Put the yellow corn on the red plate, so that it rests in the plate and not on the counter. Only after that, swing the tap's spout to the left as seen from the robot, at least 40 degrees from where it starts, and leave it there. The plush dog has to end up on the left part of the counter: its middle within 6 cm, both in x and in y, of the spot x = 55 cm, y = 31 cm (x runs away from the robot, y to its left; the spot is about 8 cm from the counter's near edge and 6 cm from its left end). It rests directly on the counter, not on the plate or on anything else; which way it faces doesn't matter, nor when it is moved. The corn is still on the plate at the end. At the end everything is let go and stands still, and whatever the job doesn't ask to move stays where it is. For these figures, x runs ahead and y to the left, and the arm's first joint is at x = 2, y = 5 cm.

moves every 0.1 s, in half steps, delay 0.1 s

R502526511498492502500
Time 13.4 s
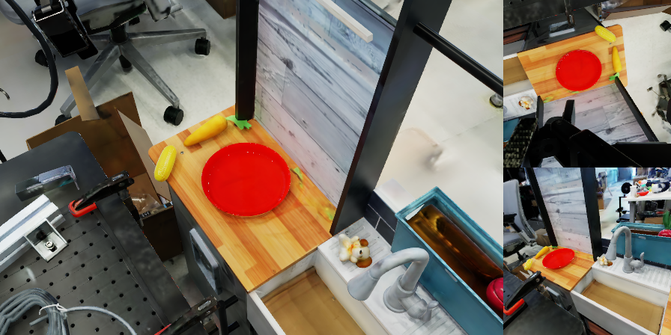C555 R448598375516595526462482591087e360509272

R502552523495484503500
R506594539491472505495
R510626554487462506495
R514652565485454508492
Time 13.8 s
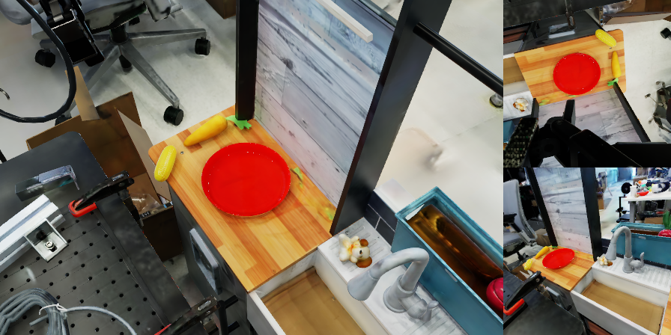C555 R448605377513596525456483588084e366507276

R515668573483450507500
R517674582482446509492
R520676588482444509500
R522678593482444511493
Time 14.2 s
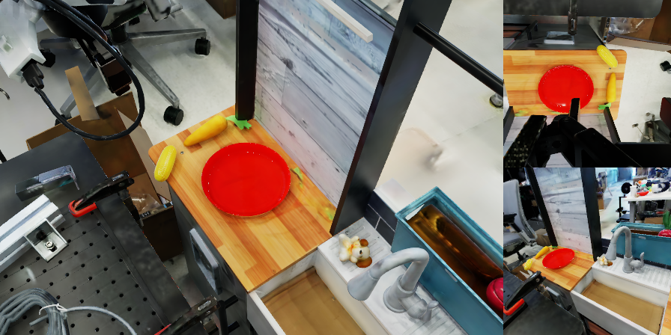C555 R448628385505598519437489577076e386501294

R523678595482446511500
R523680595482446509495
R523682595484446510500
R524684589484446510500
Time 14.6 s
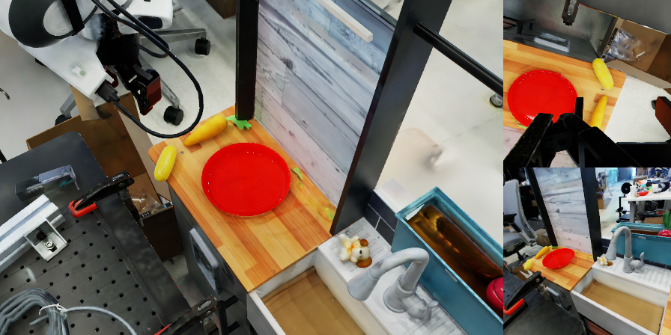C555 R449652395497600509419493558069e410506318

R525686583484446510500
R527686575485446508500
R526686567485448508500
R524670552487460506500
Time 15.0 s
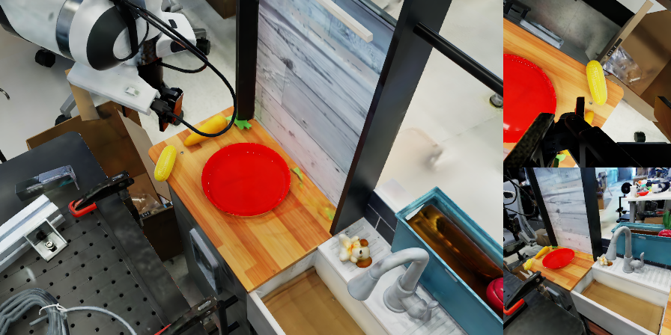C555 R451677405491600500407492536069e427523337

R522652540489472504500
R520620525492482501500
R520592517494488499500
R516554513496492497500
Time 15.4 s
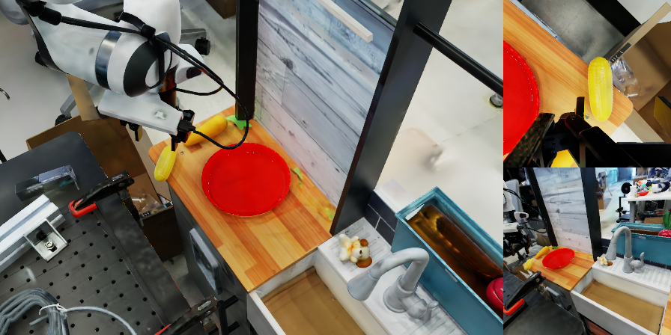C555 R451699410488599495404490525069e435540349

R517526511498494498500
R515508506499494496500
R514500504499494496500
R512500500498494498500
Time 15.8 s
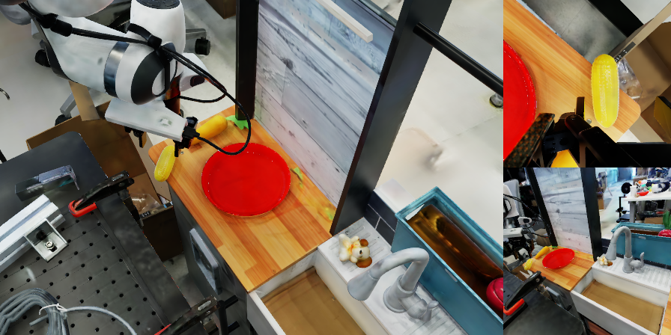C555 R452704411488599494403490524069e437545352

R510500500498494498500
R511502498
R509502497
R509502497
R509502497
R509502497
R509502497
R509502497
R506502499
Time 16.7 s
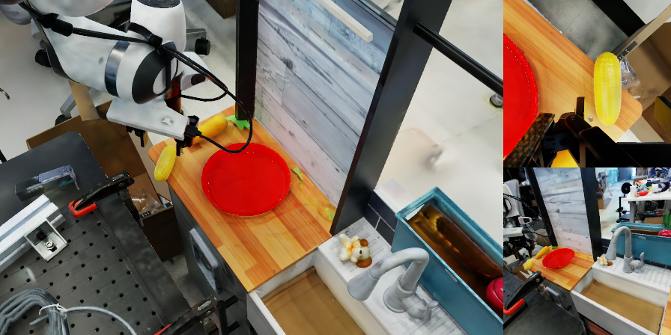C555 R453704411489599494403491522069e437545352

hold
hold
hold
hold
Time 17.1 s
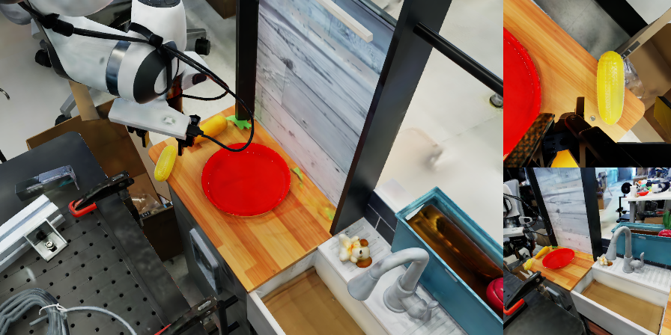C555 R454704411490599494403491521069e436546352

R498516500
R497532504
R495554507500498500500
R496570510
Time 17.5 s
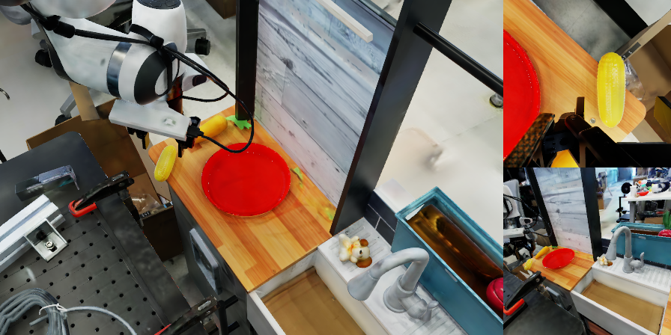C555 R453707411490599492403491521069e437548353

R498578512
R500580512
R504570515
R504558515
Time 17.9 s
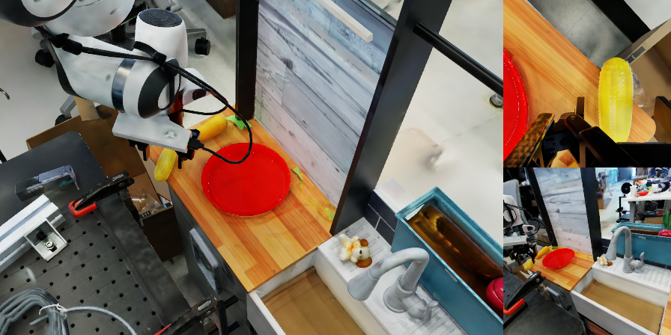C555 R452716411489599491402491520069e437555356

R506538515506500499500
R500500500500500500500
hold
hold
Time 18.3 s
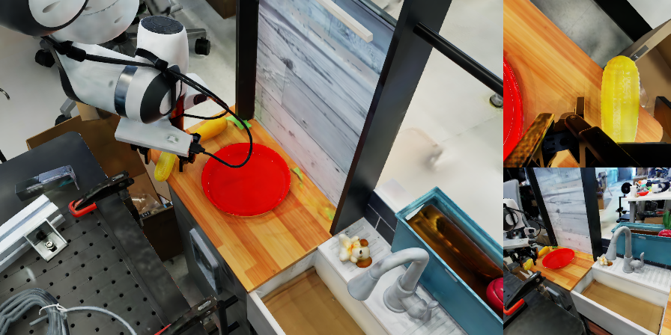C555 R452718411489599491402491520069e438558357

hold
R498494498
R500488500
R500488500500500500460
R500488500500500500460
R500490500500500500460
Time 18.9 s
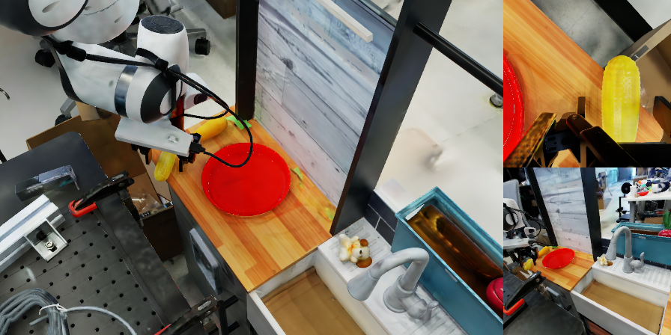C555 R453718411489599491402491520062e437558357

R496494497500500502460
R492496497500500502460
R491498494500500502464
R490498496500500502470
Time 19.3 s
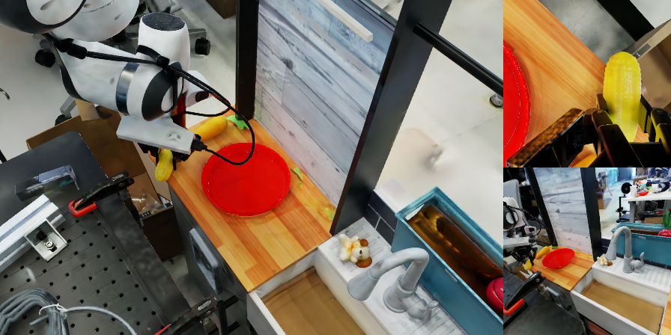C555 R454717412490599491402492520030e437557357

R490498496500500502471
R490498496500500502472
R490498496500500502472
R490498496
R490498496
R490498496
R491498494
R492476497
R495454495
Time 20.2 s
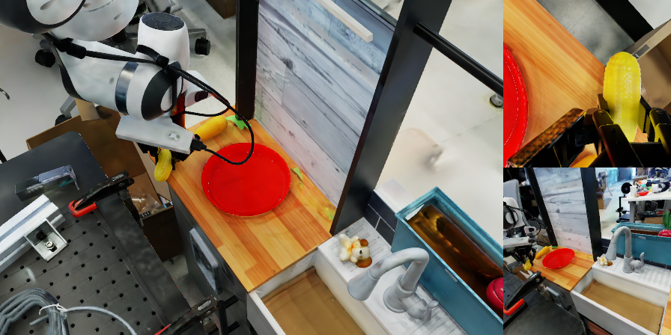C555 R453717412490599490402492520029e437556357

R501418494
R511386494
R552378480
R588382467
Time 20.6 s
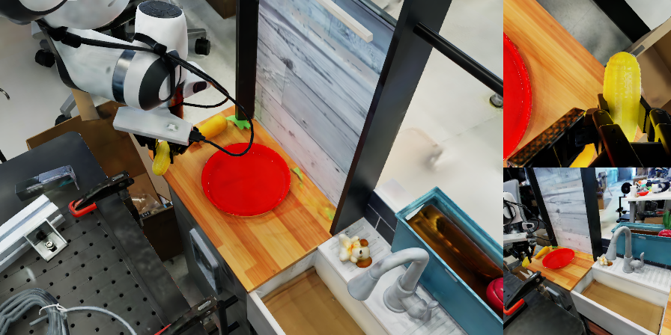C555 R454710412490599490402492519029e437552355

R623416453
R642448446
R648478447503504505490
R651498455
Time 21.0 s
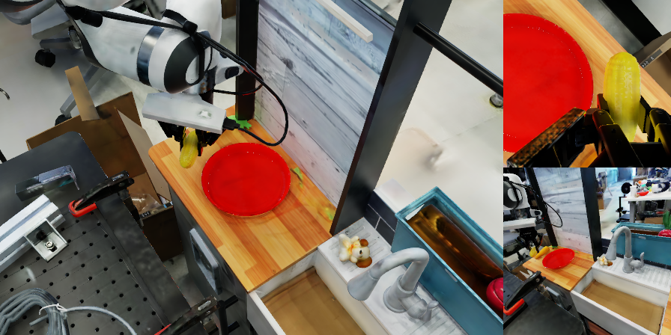C555 R471698405490599489402493519029e441544347

R630534472
R610570485
R571596499
R543610511
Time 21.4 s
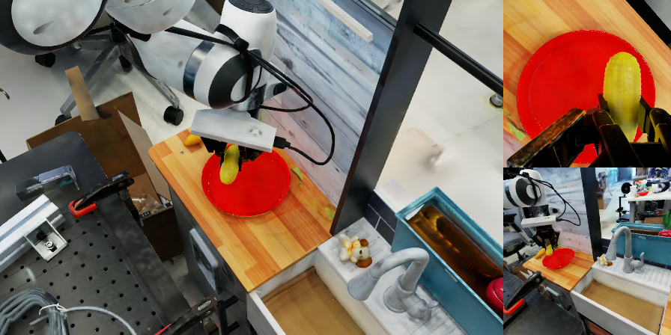C555 R489701397489599489402491519029e449549342

R525596518
R521576522
R525546522505502497490
R525524522505502495490
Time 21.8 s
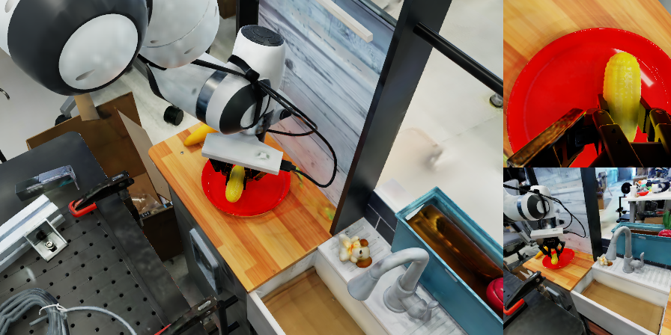C555 R490714397486598488403489520029e452560344

R525510520505502495490
R522502516505500495490
R520502513505502495490
R518502511505502495490
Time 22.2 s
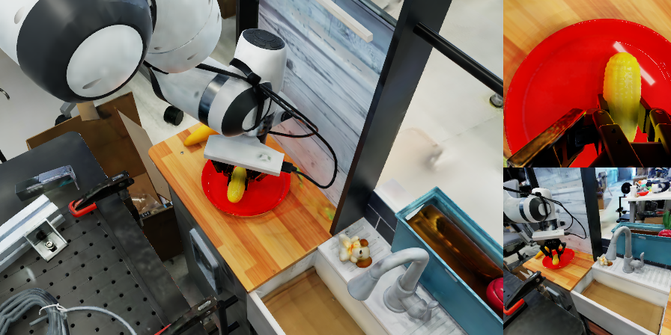C555 R491716398487598488403489520029e453562345

R518504511505502495490
R518504511505502495490
R518504511505502495490
R518504511505502495490
R518504511505502495490
R517504509
R511504506
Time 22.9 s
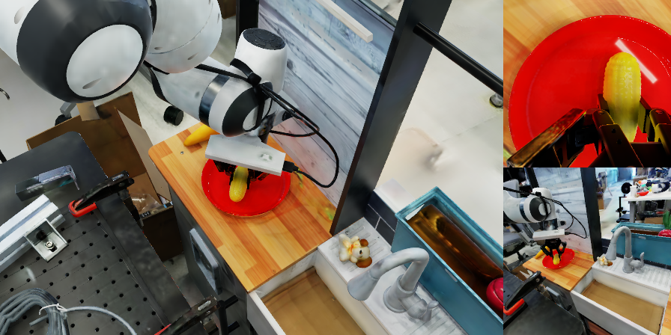C555 R493716398488599490402490520029e453562345

R505504505
hold
hold
hold
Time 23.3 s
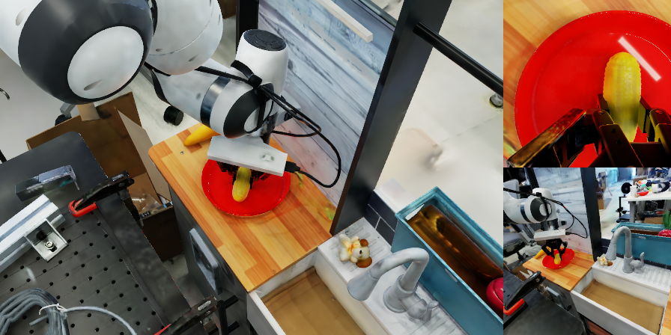C555 R494716399489599490402491520029e453563345

hold
R498500502500500500526
R498500500500500500526
R498500500500500500526
R498500500500500500518
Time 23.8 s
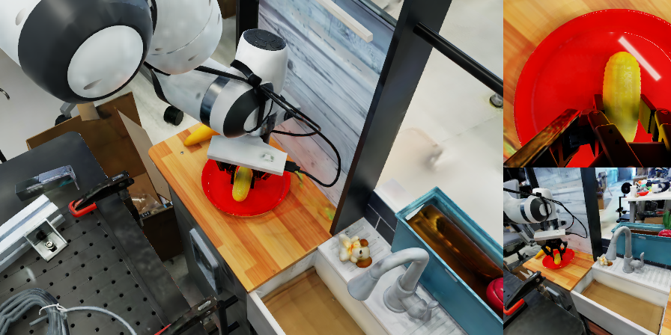C555 R494716399489599490402491520041e453563345

R498500500500500500509
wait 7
R500472500
R500446498
R508412487505512495500
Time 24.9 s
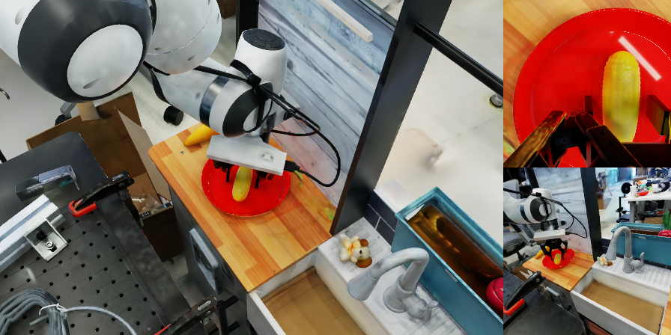C555 R494716400490599491402492520055e452562345

R514384474510524489500
R535394435515542480511
R548416400520554475511
R557448373522560473516
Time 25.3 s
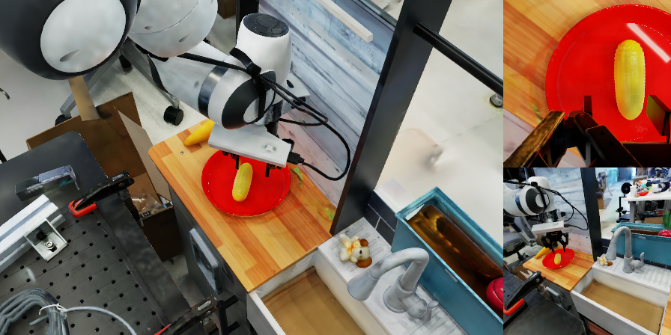C555 R501705399497600498405498531061e451554342

R558474363525564472507
R558486365527564472512
R558492376527564472506
R558498388524556477505
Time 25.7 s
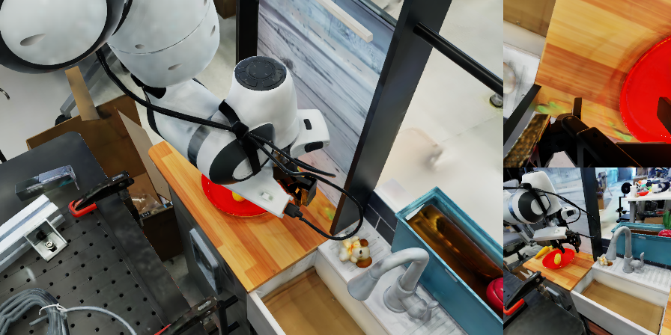C555 R514702380516598509420508559076e453548337

R559508398521548481500
R553524419516532490500
R549538435511518496500
R539540460506510501500
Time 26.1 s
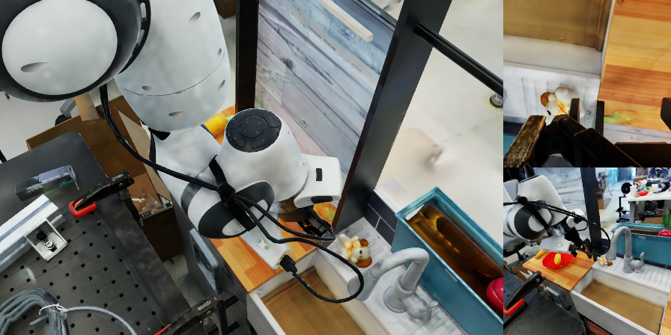C555 R525703363529595512435510576078e457550332

R533540481506504501500
R520528503
R508518513506498503500
R499510516506496503500
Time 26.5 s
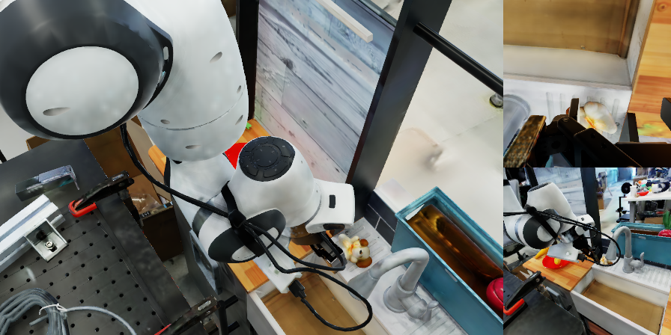C555 R530708357531594512439510579078e461555329

R497506516506496503500
R496504514504496503500
R496504510
R496504510
R496504510
R496504510
R496504510
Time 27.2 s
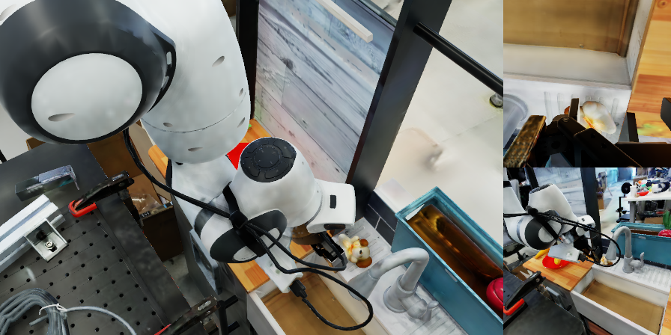C555 R530708358531594512439510579078e461556329

R497504508
R497504504
R498502502
hold
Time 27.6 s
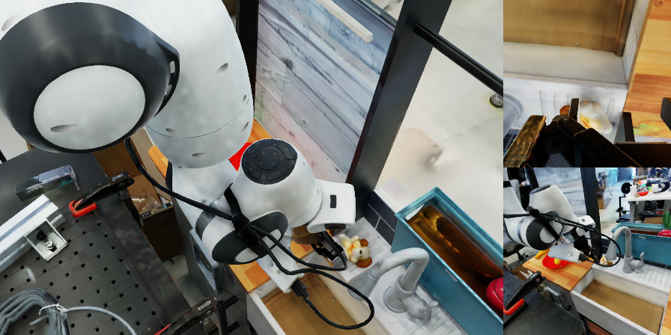C555 R530709359530594514438508578078e462556328

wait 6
R502504500
R506508499502502500500
R510514500
R511514498
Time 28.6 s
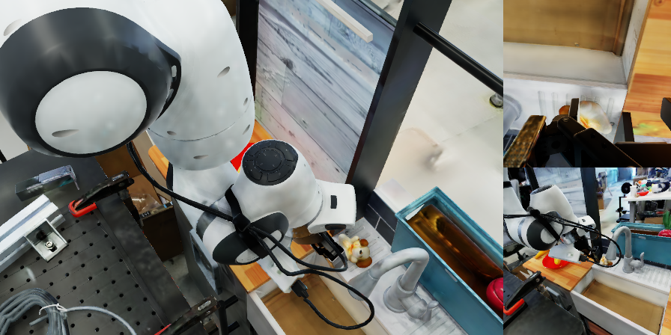C555 R530709359530594514438508578078e462557327

R512516498504500501500
R514516498506500499500
R516516499506500499500
R514512498
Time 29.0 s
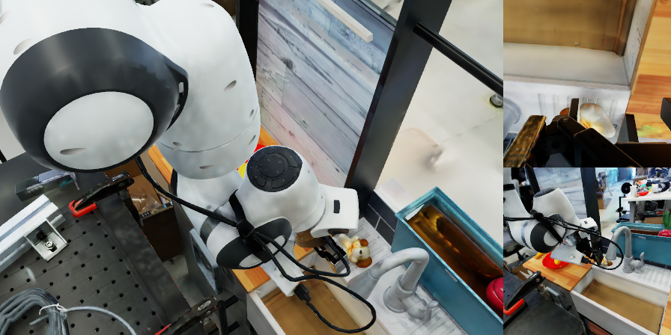C555 R531711359529594516438506578078e464559325

R516510501505498497500
R516510503507496495500
R518512503507494495500
R516510501505496495500
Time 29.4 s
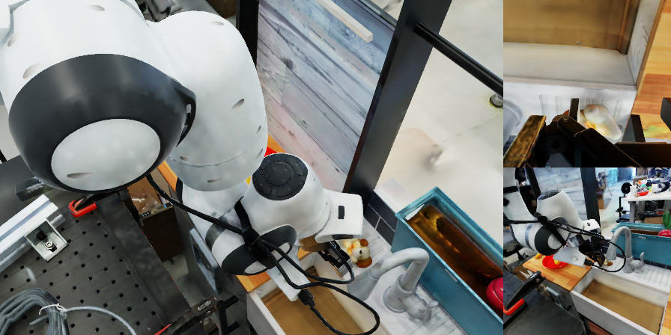C555 R533712359530594518438505578078e465561323

R518510499505496493500
R520508501507494493500
R520510503507494493500
R518508501507494493500
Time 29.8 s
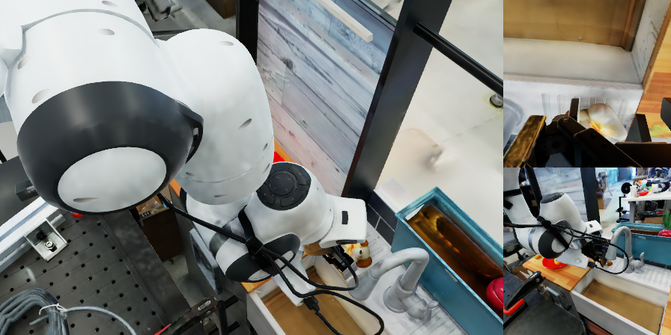C555 R535713358531593520437504578078e467563320

R520508499505494493500
R520508501507494491500
R522506503507492491500
R516506503505494493500
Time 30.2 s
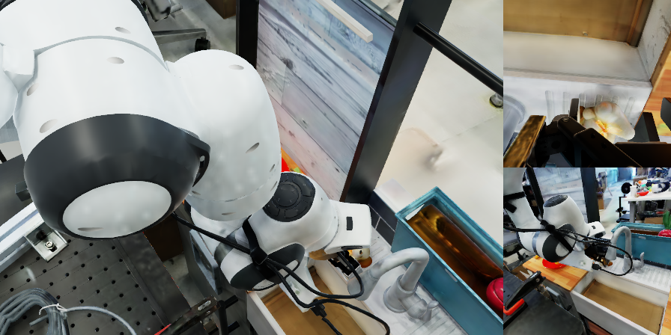C555 R537714358532592523436503577078e469565317

R518506503505494493500
R520506503506492491500
R521504505508492489500
R518504503507494491500
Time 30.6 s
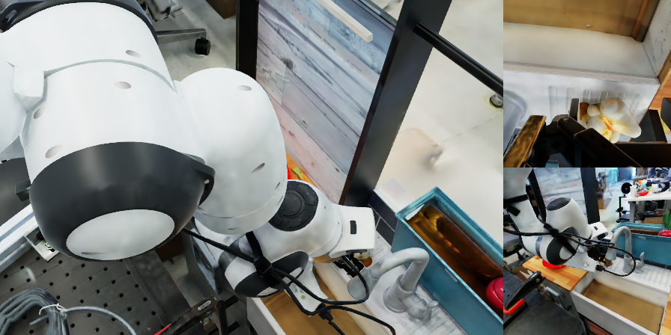C555 R540715358534591526434503575078e470568314

R518506501507494491500
R518506503506492491500
R522504503506490489500
R515504504506492491500
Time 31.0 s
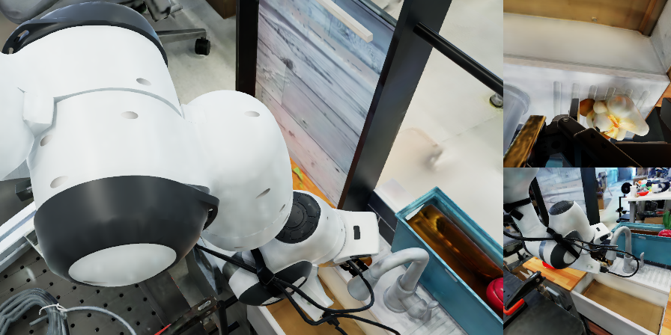C555 R542715358535589529432503573078e471570311

R512504504505494493500
R506502503503496494500
R503502505
R501500504
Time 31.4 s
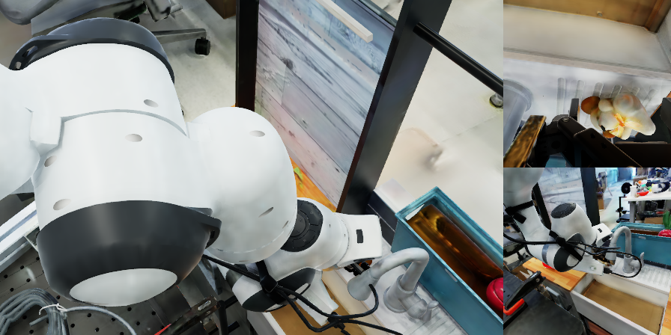C555 R543716358536588531431503572078e472572309

R501500504
R501500504
hold
hold
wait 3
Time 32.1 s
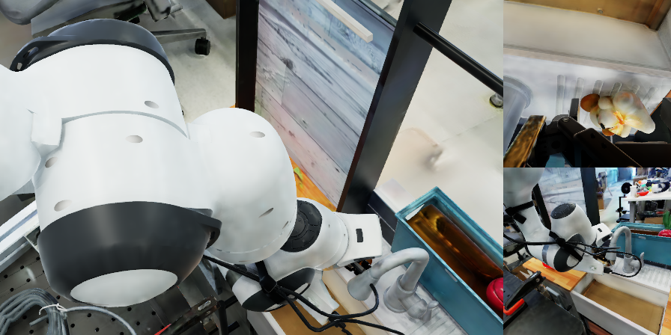C555 R544715358537587531430504572078e472572309

hold
hold
hold
hold
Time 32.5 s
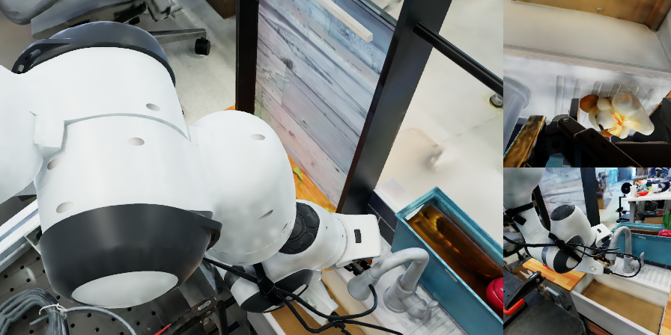C555 R544716359538587532430504571078e472573309

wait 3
R498500500500500500460
R498500500500500500460
R498500500500500500460
R498500500500500500460
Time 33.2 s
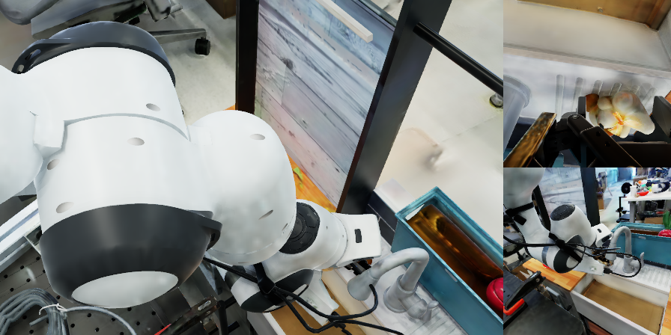C555 R544716359538587532430504571061e472573309

R498500500500500500460
R498500500500500500460
R498500500500500502464
R498500500500502502474
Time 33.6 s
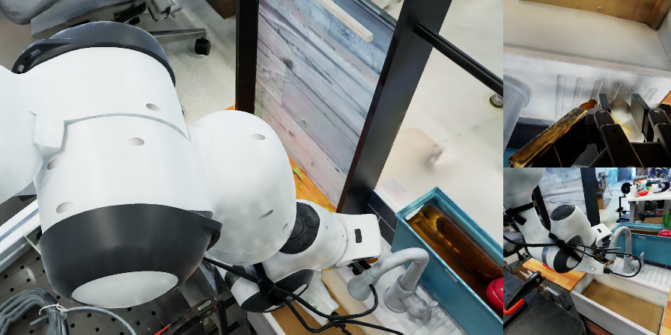C555 R544716359538587532430504571022e472573309

R498500500500502502484
R498500498500502502488
R498500498500502502488
R498500498500502502488
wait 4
R487498494493510507490
R473494492486516512490
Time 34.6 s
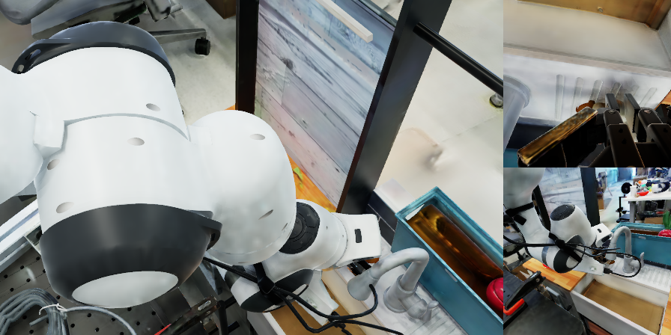C555 R544716359538587532431504572012e472573310

R459490491484520514490
R448482494481520515490
R438478492483516516490
R437476490486514514490
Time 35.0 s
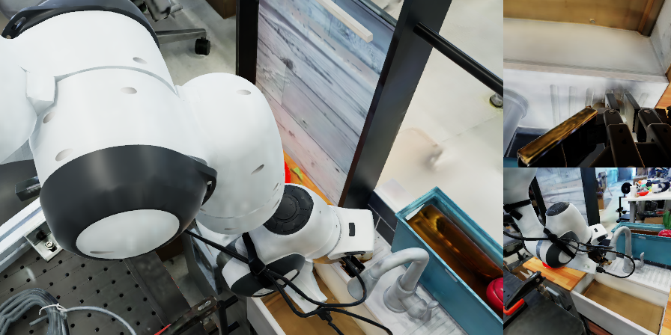C555 R540716359537590524437505577012e469570317

R437472486488510512490
R441468487490508511490
R440454495490502511490
R437440500490498511490
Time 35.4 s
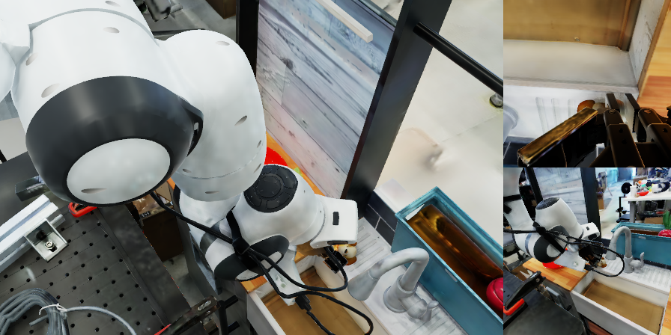C555 R533714360533592520439505579012e466564324

R426424519493484509490
R418412532493474507490
R401412551495452505490
R386416565497432506490
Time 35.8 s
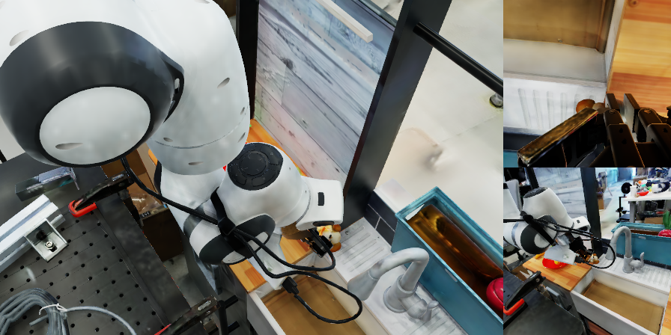C555 R524707365530593521433505574012e463555325

R382430568499418504490
R389440563500412502490
R398454555500408500490
R404464554500408500490
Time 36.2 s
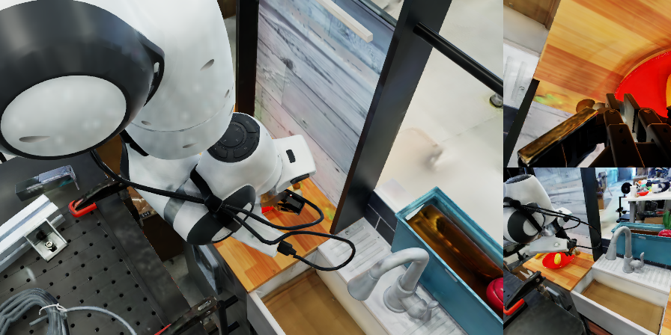C555 R508699378518593532410503543012e461547320

R408472558502408498490
R411478561502408498490
R411488565504408499490
R412498569506408499490
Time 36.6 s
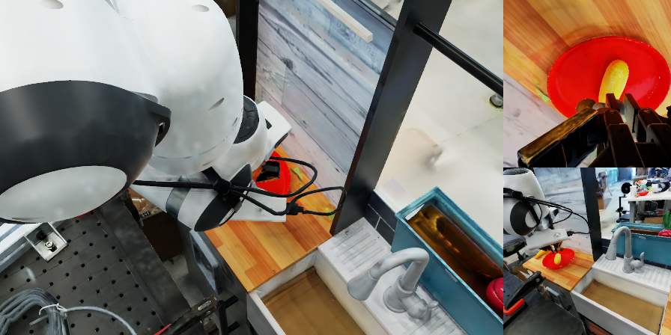C555 R492694388501592538400502497012e464547309

R415508574508408499490
R421516579510408502490
R420530584510408502490
R421540591512410504490
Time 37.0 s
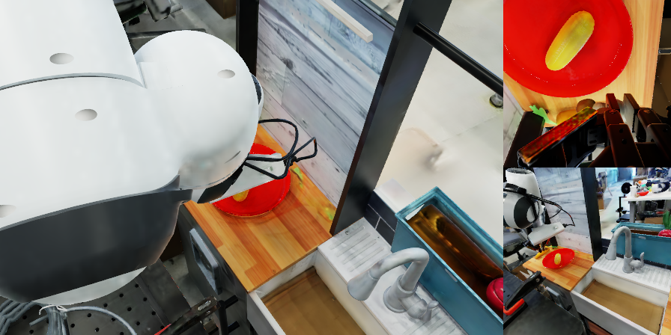C555 R477694399481591536412501452012e468554301

R435568579510426502490
R451594567508442501490
R475610543504464501490
R492612527502478498490
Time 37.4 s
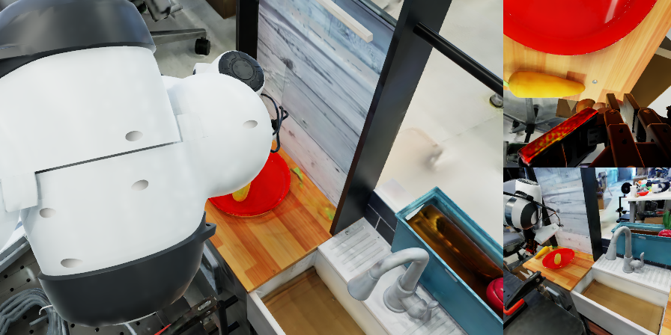C555 R465700409467589531435503424011e472567303

R506598513501488496490
R512582504499492496490
R514556500497494493490
R514536500497496493490
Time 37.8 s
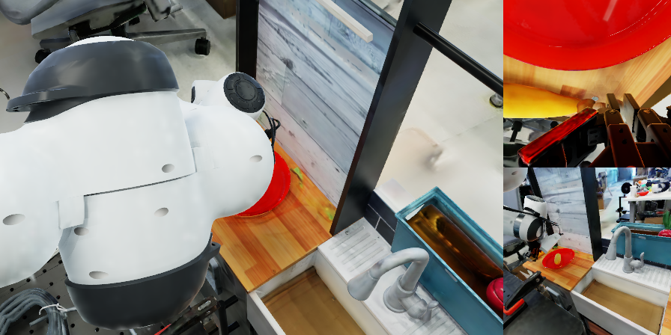C555 R463712412463588531439503421011e473578306

R512524498495496493490
R512518498495496493490
R511516496495494493490
R509516495495494493490
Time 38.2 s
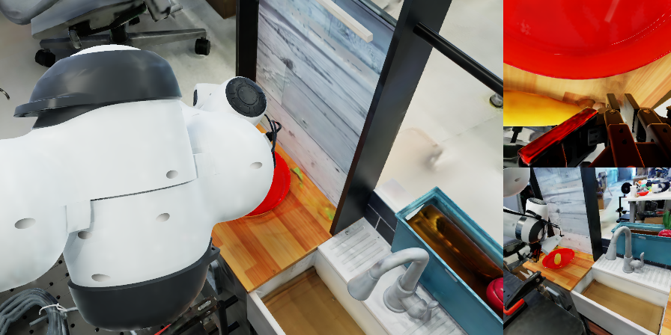C555 R464714413463588532439503421011e473581307

R507516493495496493490
R507516493495496493490
R507516493495496493490
R507516493495496493490
R507516493495496493490
R507514493495496495490
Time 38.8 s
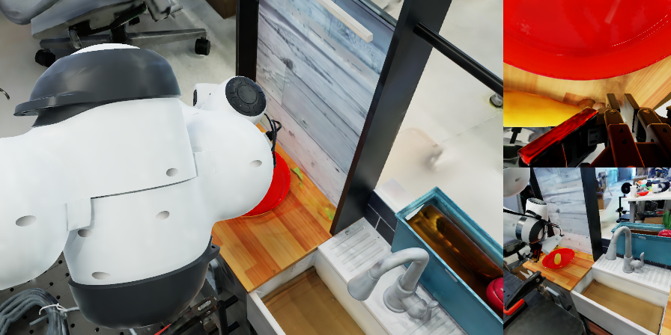C555 R464714413464588531440504420011e472581308

R507508497
R507504497
R505502497
R503502494
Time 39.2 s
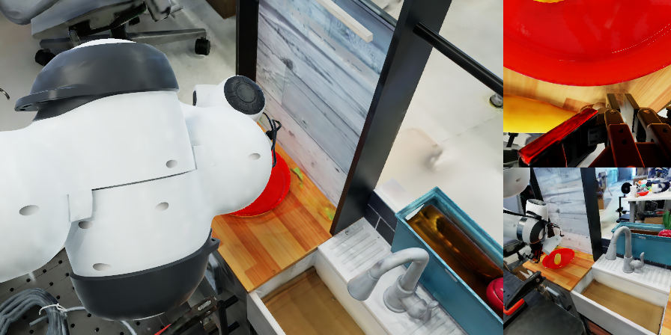C555 R465715413465589530441504419011e472581309

R501502494
R501502494
R501500494
R501500494
R501500496
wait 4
R501496492
R502494488
R501494482
R502494476
R502496472
R501498468
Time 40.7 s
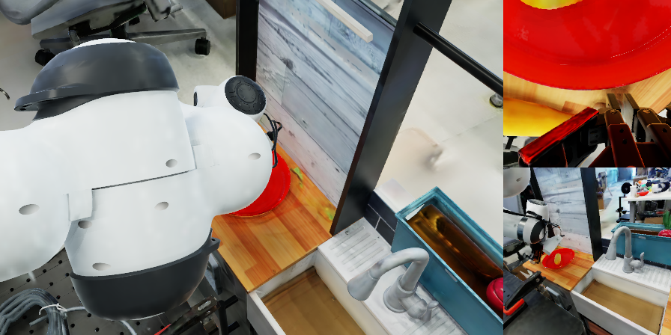C555 R465716412465589529441504419011e472581309

R499498469
R498498471
R496498475
R496498477
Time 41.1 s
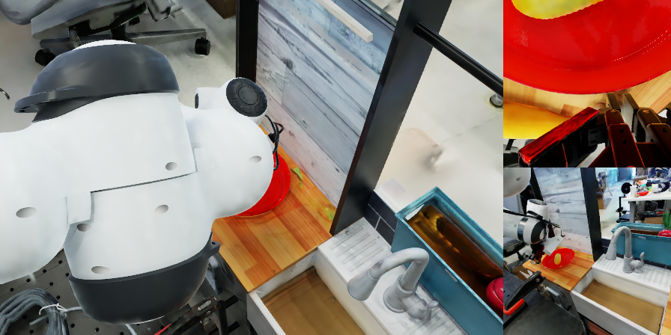C555 R466716411465589529441503419010e472580308

R495498479
R495498479
R495498479
R495498479
R495498479
R495498481
R496498487
R497498493
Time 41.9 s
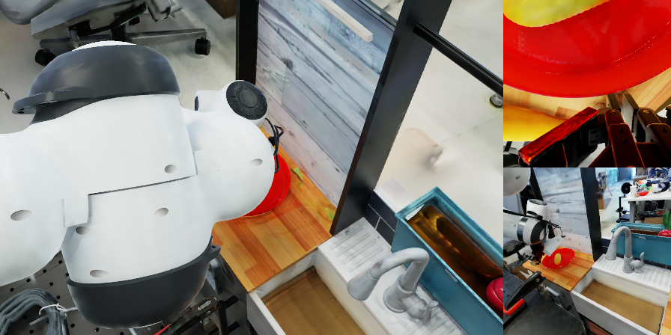C555 R466716408465589528441503419010e473580307

hold
R499498506
R499498508
R499498508
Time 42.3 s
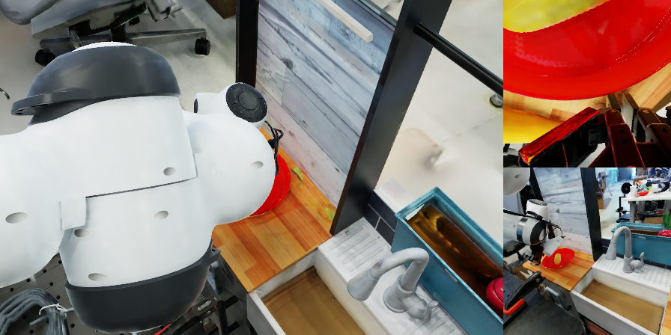C555 R465716407465589528441502419010e473579306

R499498508
R499498508
R499498508
R499498508
R501498508
R501498508
R501498508
R501498508
R503498509
R503498507
R503500507
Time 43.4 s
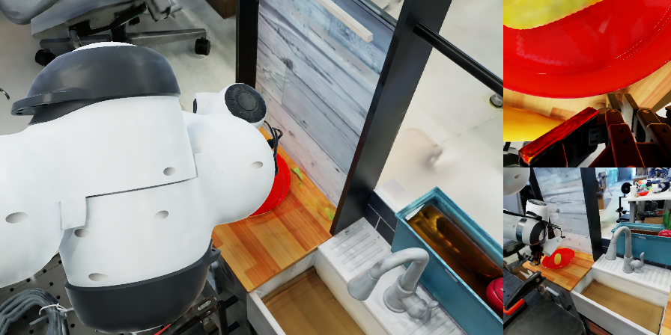C555 R465716407465589528441503419010e473579306

R501500506
R501500506
R501500506
R501500506502500500526
R501500506502500500526
R501500504502500500526
R501500504502500500517
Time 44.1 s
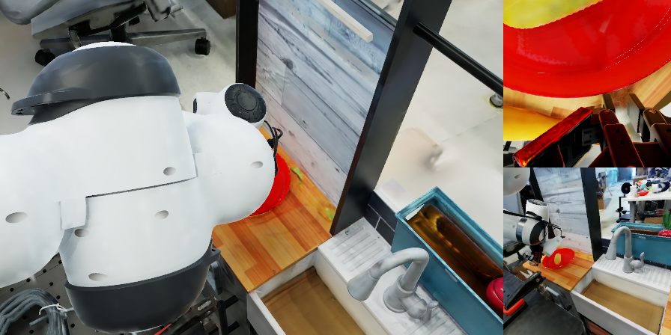C555 R465716407465589529441503419024e473579306

R501500504502500500508
R501500504
hold
hold
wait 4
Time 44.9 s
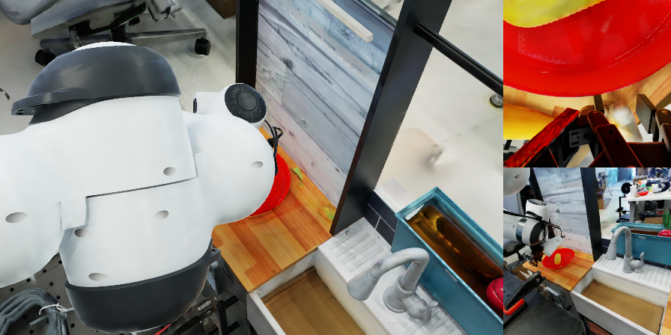C555 R465715408465589529441504419037e473579306

R507476497500502500500
R514452490500504500500
R528412478498516500500
R537376461496528499500
R551356431492552499500
R559350406488572498500
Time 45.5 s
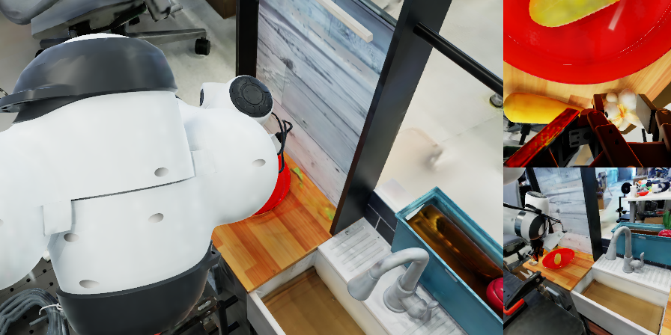C555 R471706408469589534435506424037e472572302

R564372381484586499494
R562394366484592501494
R563420358481596503489
R563436358483598503494
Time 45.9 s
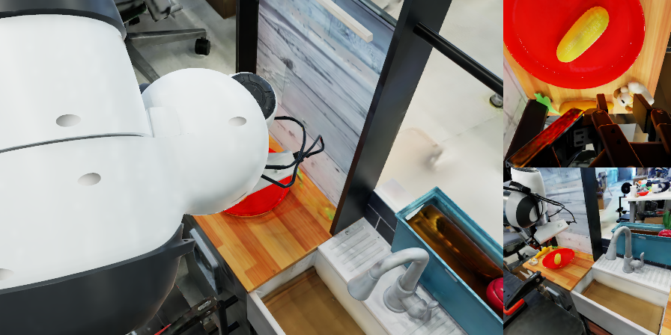C555 R483690395484590542410505456030e468552295

R565446358485598506489
R567450361487598506495
R566456363489598506490
R566460365489598504495
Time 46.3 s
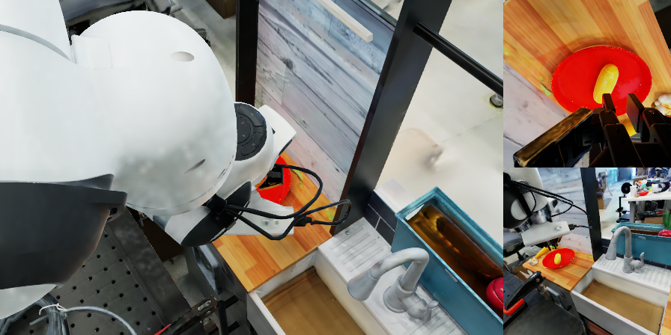C555 R496684375503591541400501504019e461538294

R566464363493598505489
R566468365495600505493
R567472361497600506489
R567480357499600506494
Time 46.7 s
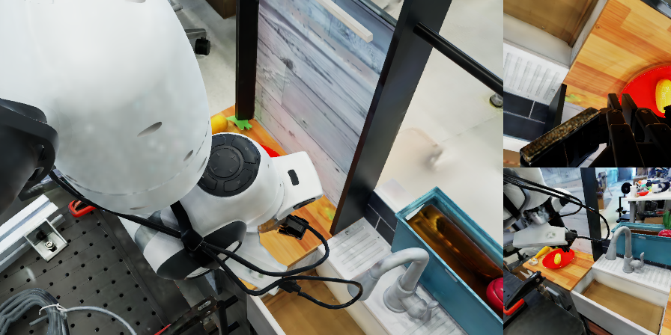C555 R509681354520592532414501551007e456531297

R570484355501596504495
R572490353501594504500
R568494367501582504500
R567496383501570504500
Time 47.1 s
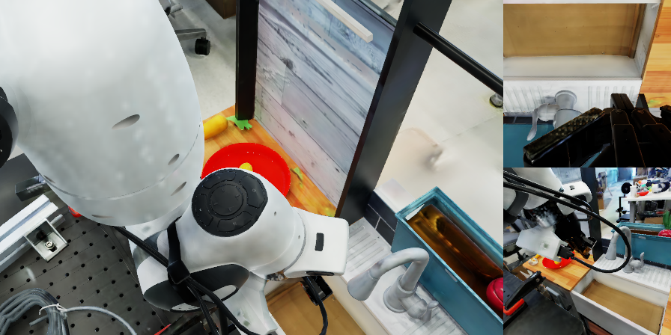C555 R522679330533592519447501585002e454528298

R558498416504552503498
R546502440503538505498
R525508470503524507498
R508514489503514509498
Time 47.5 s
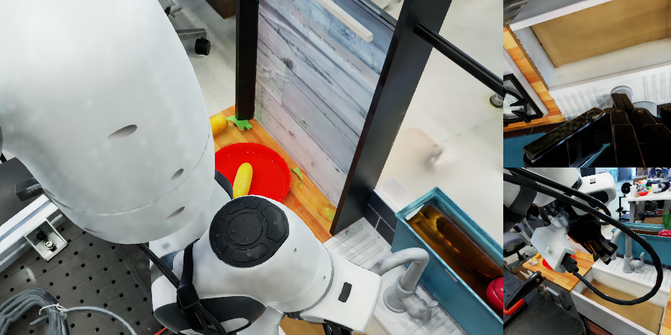C555 R531677315539592510470502595002e454528297

R498518502503508509498
R493520507502506511498
R493520507502506511498
R493518507503506509498
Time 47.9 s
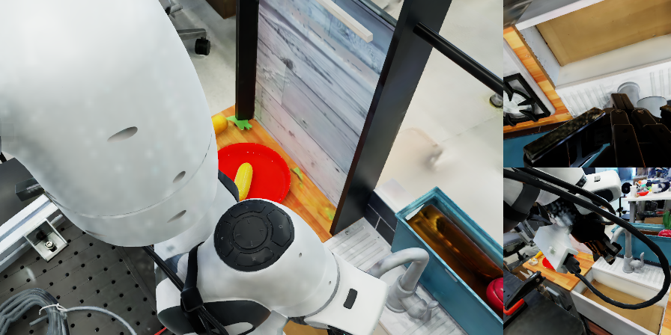C555 R533677313539591510473502596002e454528297

R493518507503506509498
R493518507503506509498
R493518507503506509498
R493518507503504509498
R495516507501504508498
R499510508501502506498
R499506508
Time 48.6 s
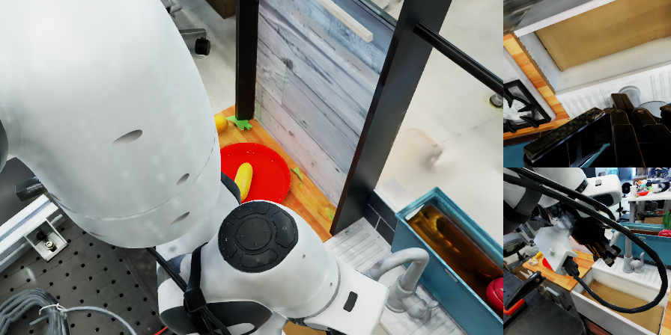C555 R532678313538592509475501597002e455529297

R499504506
R497504506
R497506506
R497506506
R497506506
R497504506
R497504506
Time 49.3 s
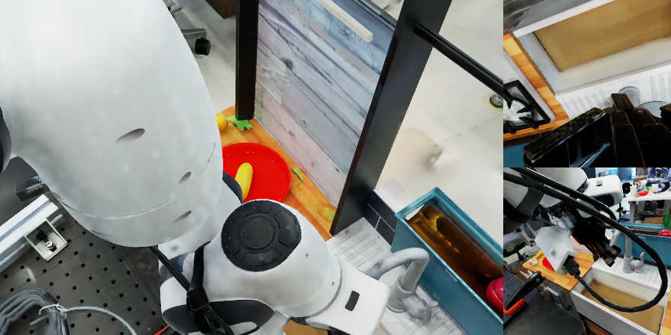C555 R532679314537592509475500597002e455529297

R497504504
R497504504
R497502504
R497502504
R497502504
R517502509
R536502516
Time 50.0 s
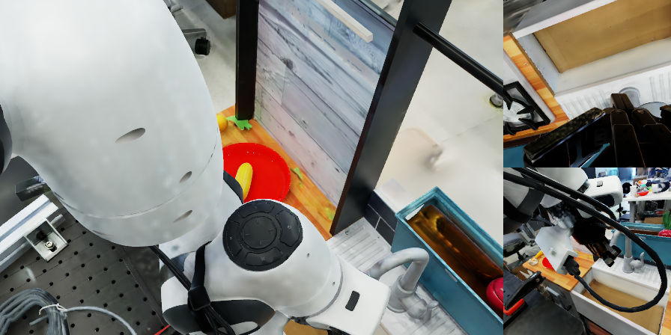C555 R532679314536593509475500597002e455529297

R553502521
R565504525
R562506532
R556508541
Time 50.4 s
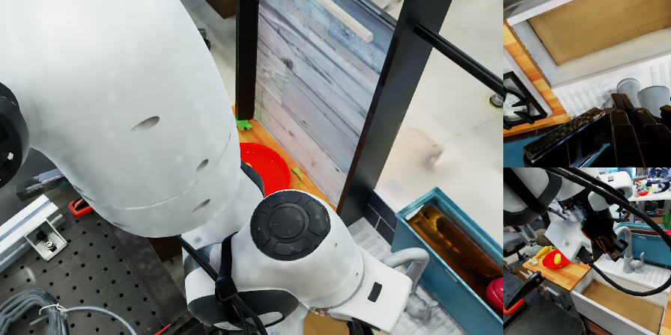C555 R539678317536593510475500597002e456531299

R532510552
R511510558
R494508562498512500498
R488506563498526502498
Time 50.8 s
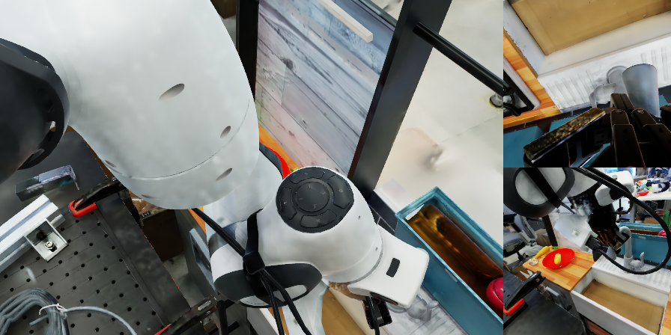C555 R544679325536593510475499597002e457533305

R492504564498536500498
R495502568498542500498
R506502566498544500498
R515504561498546500498
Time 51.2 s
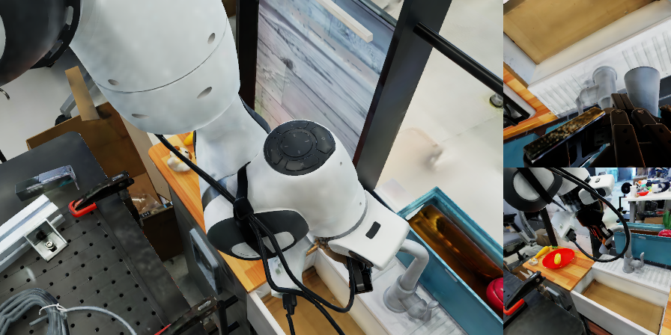C555 R541679335537593503493499600002e453534320

R523504548498542500498
R529506537498538500498
R526508516498524500498
R520508499496514499498
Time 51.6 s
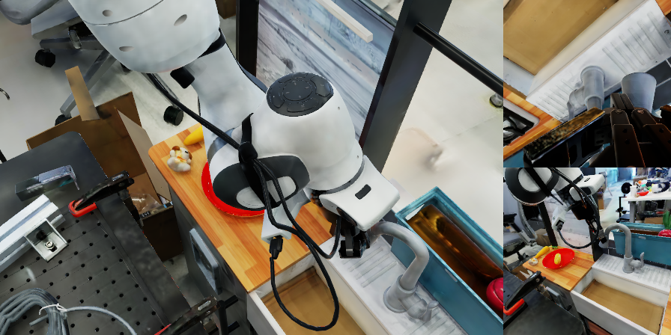C555 R543678345536593496513499599002e446537336

R499504482496506499498
R478498472
R454484460
R431470451
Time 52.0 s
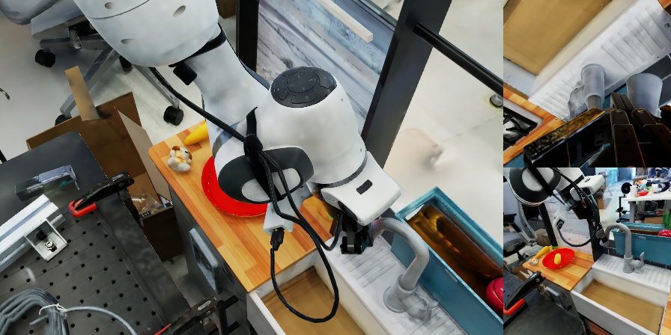C555 R543679345536593494517500599002e444538339

R423446435500502500514
R419428422502500498506
R426420419502498500540
R432418420502496500540
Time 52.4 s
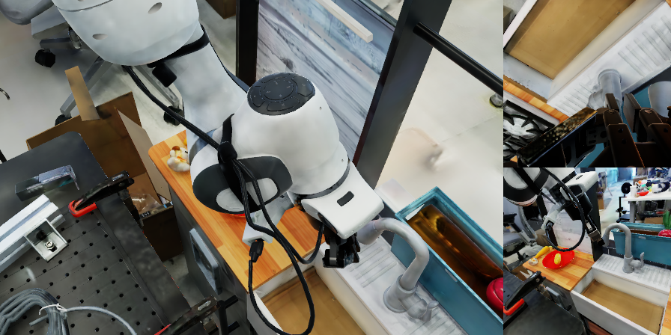C555 R536675337536593492520500598012e441532336

R442428432500494500540
R450440445500494500540
R461458463500492500540
R471474479500492500540
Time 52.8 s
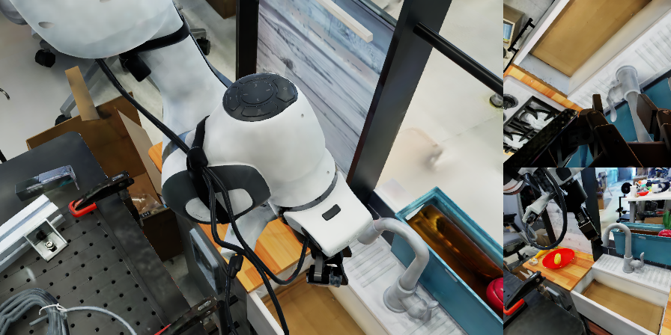C555 R531666328536593492522500598043e437524330

R480482489498492498539
R485488490498492498530
R487488492498492498521
R489488490498492498511
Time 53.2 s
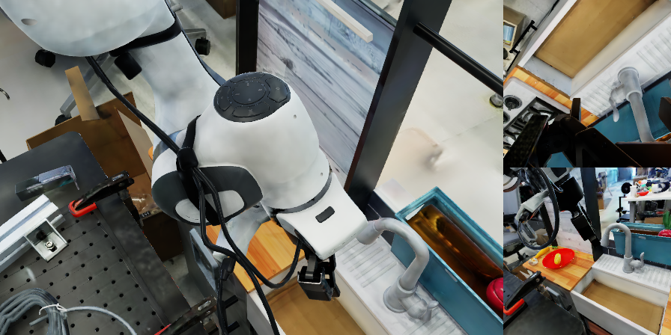C555 R529665328535593493521499598081e435521328

R489488492498492498500
R491486493498492498500
R491486493498492498500
R491486493498492498500
R491486491498492498500
R491486491498492498500
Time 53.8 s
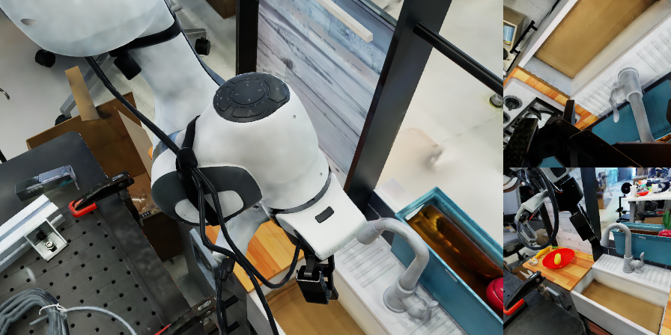C555 R529665328536593493521499598087e435521328

R491488491498494498500
R493490491498494498500
R493490493
R493490493
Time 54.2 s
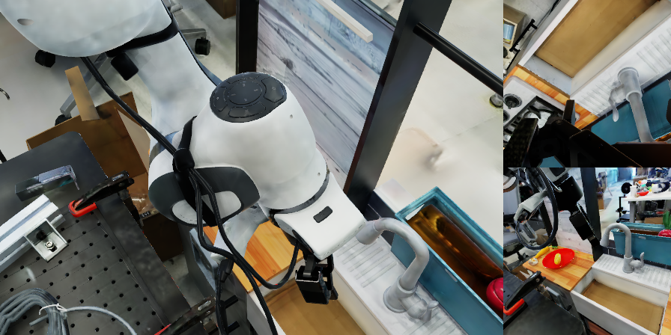C555 R528665327536593493520500598087e435521328

R493490493
R493490493
R495490493
R495492493
R497494495
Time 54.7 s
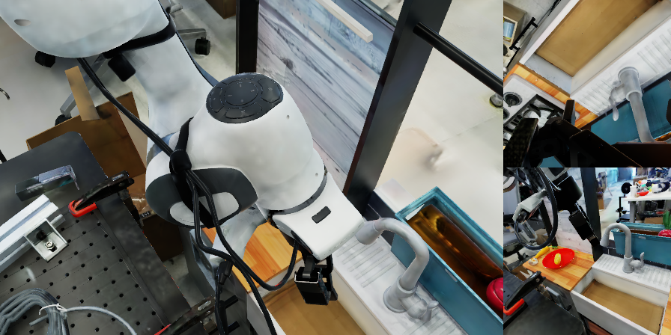C555 R528664327537593493519500598087e435521328

R496496497
hold
hold
hold
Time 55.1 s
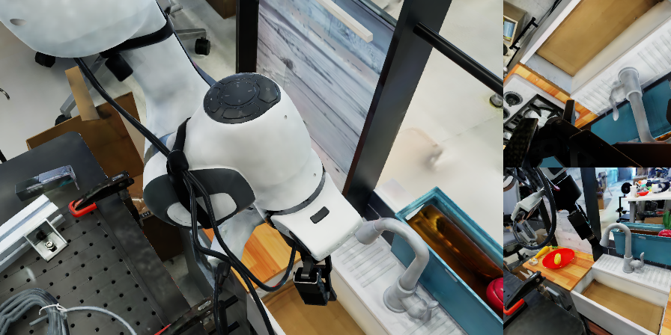C555 R527664327537593493518500598087e434520327

hold
hold
hold
hold
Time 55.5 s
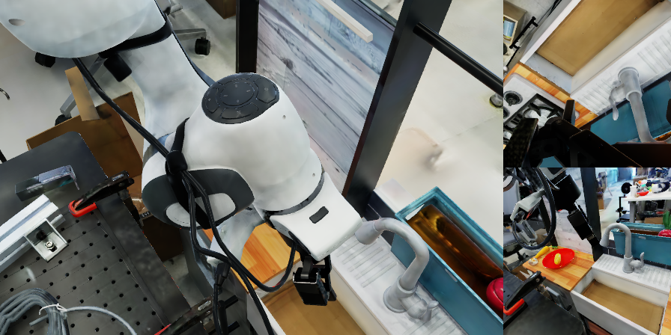C555 R527664327537593493518500598087e434520327

hold
hold
hold
hold
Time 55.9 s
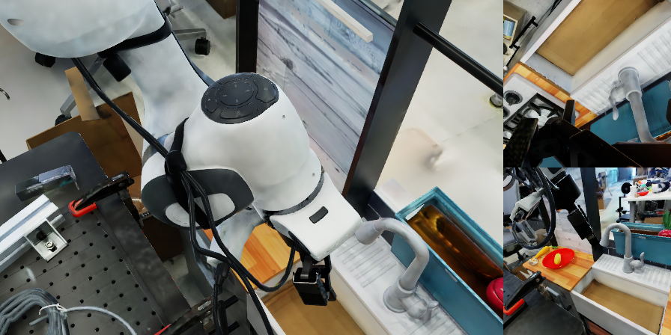C555 R527664327537593493518500598087e434520327

hold
hold
hold
hold
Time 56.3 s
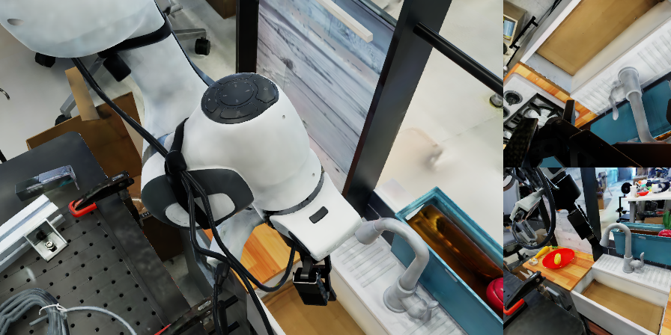C555 R527664327537593493518500598087e434520327

done
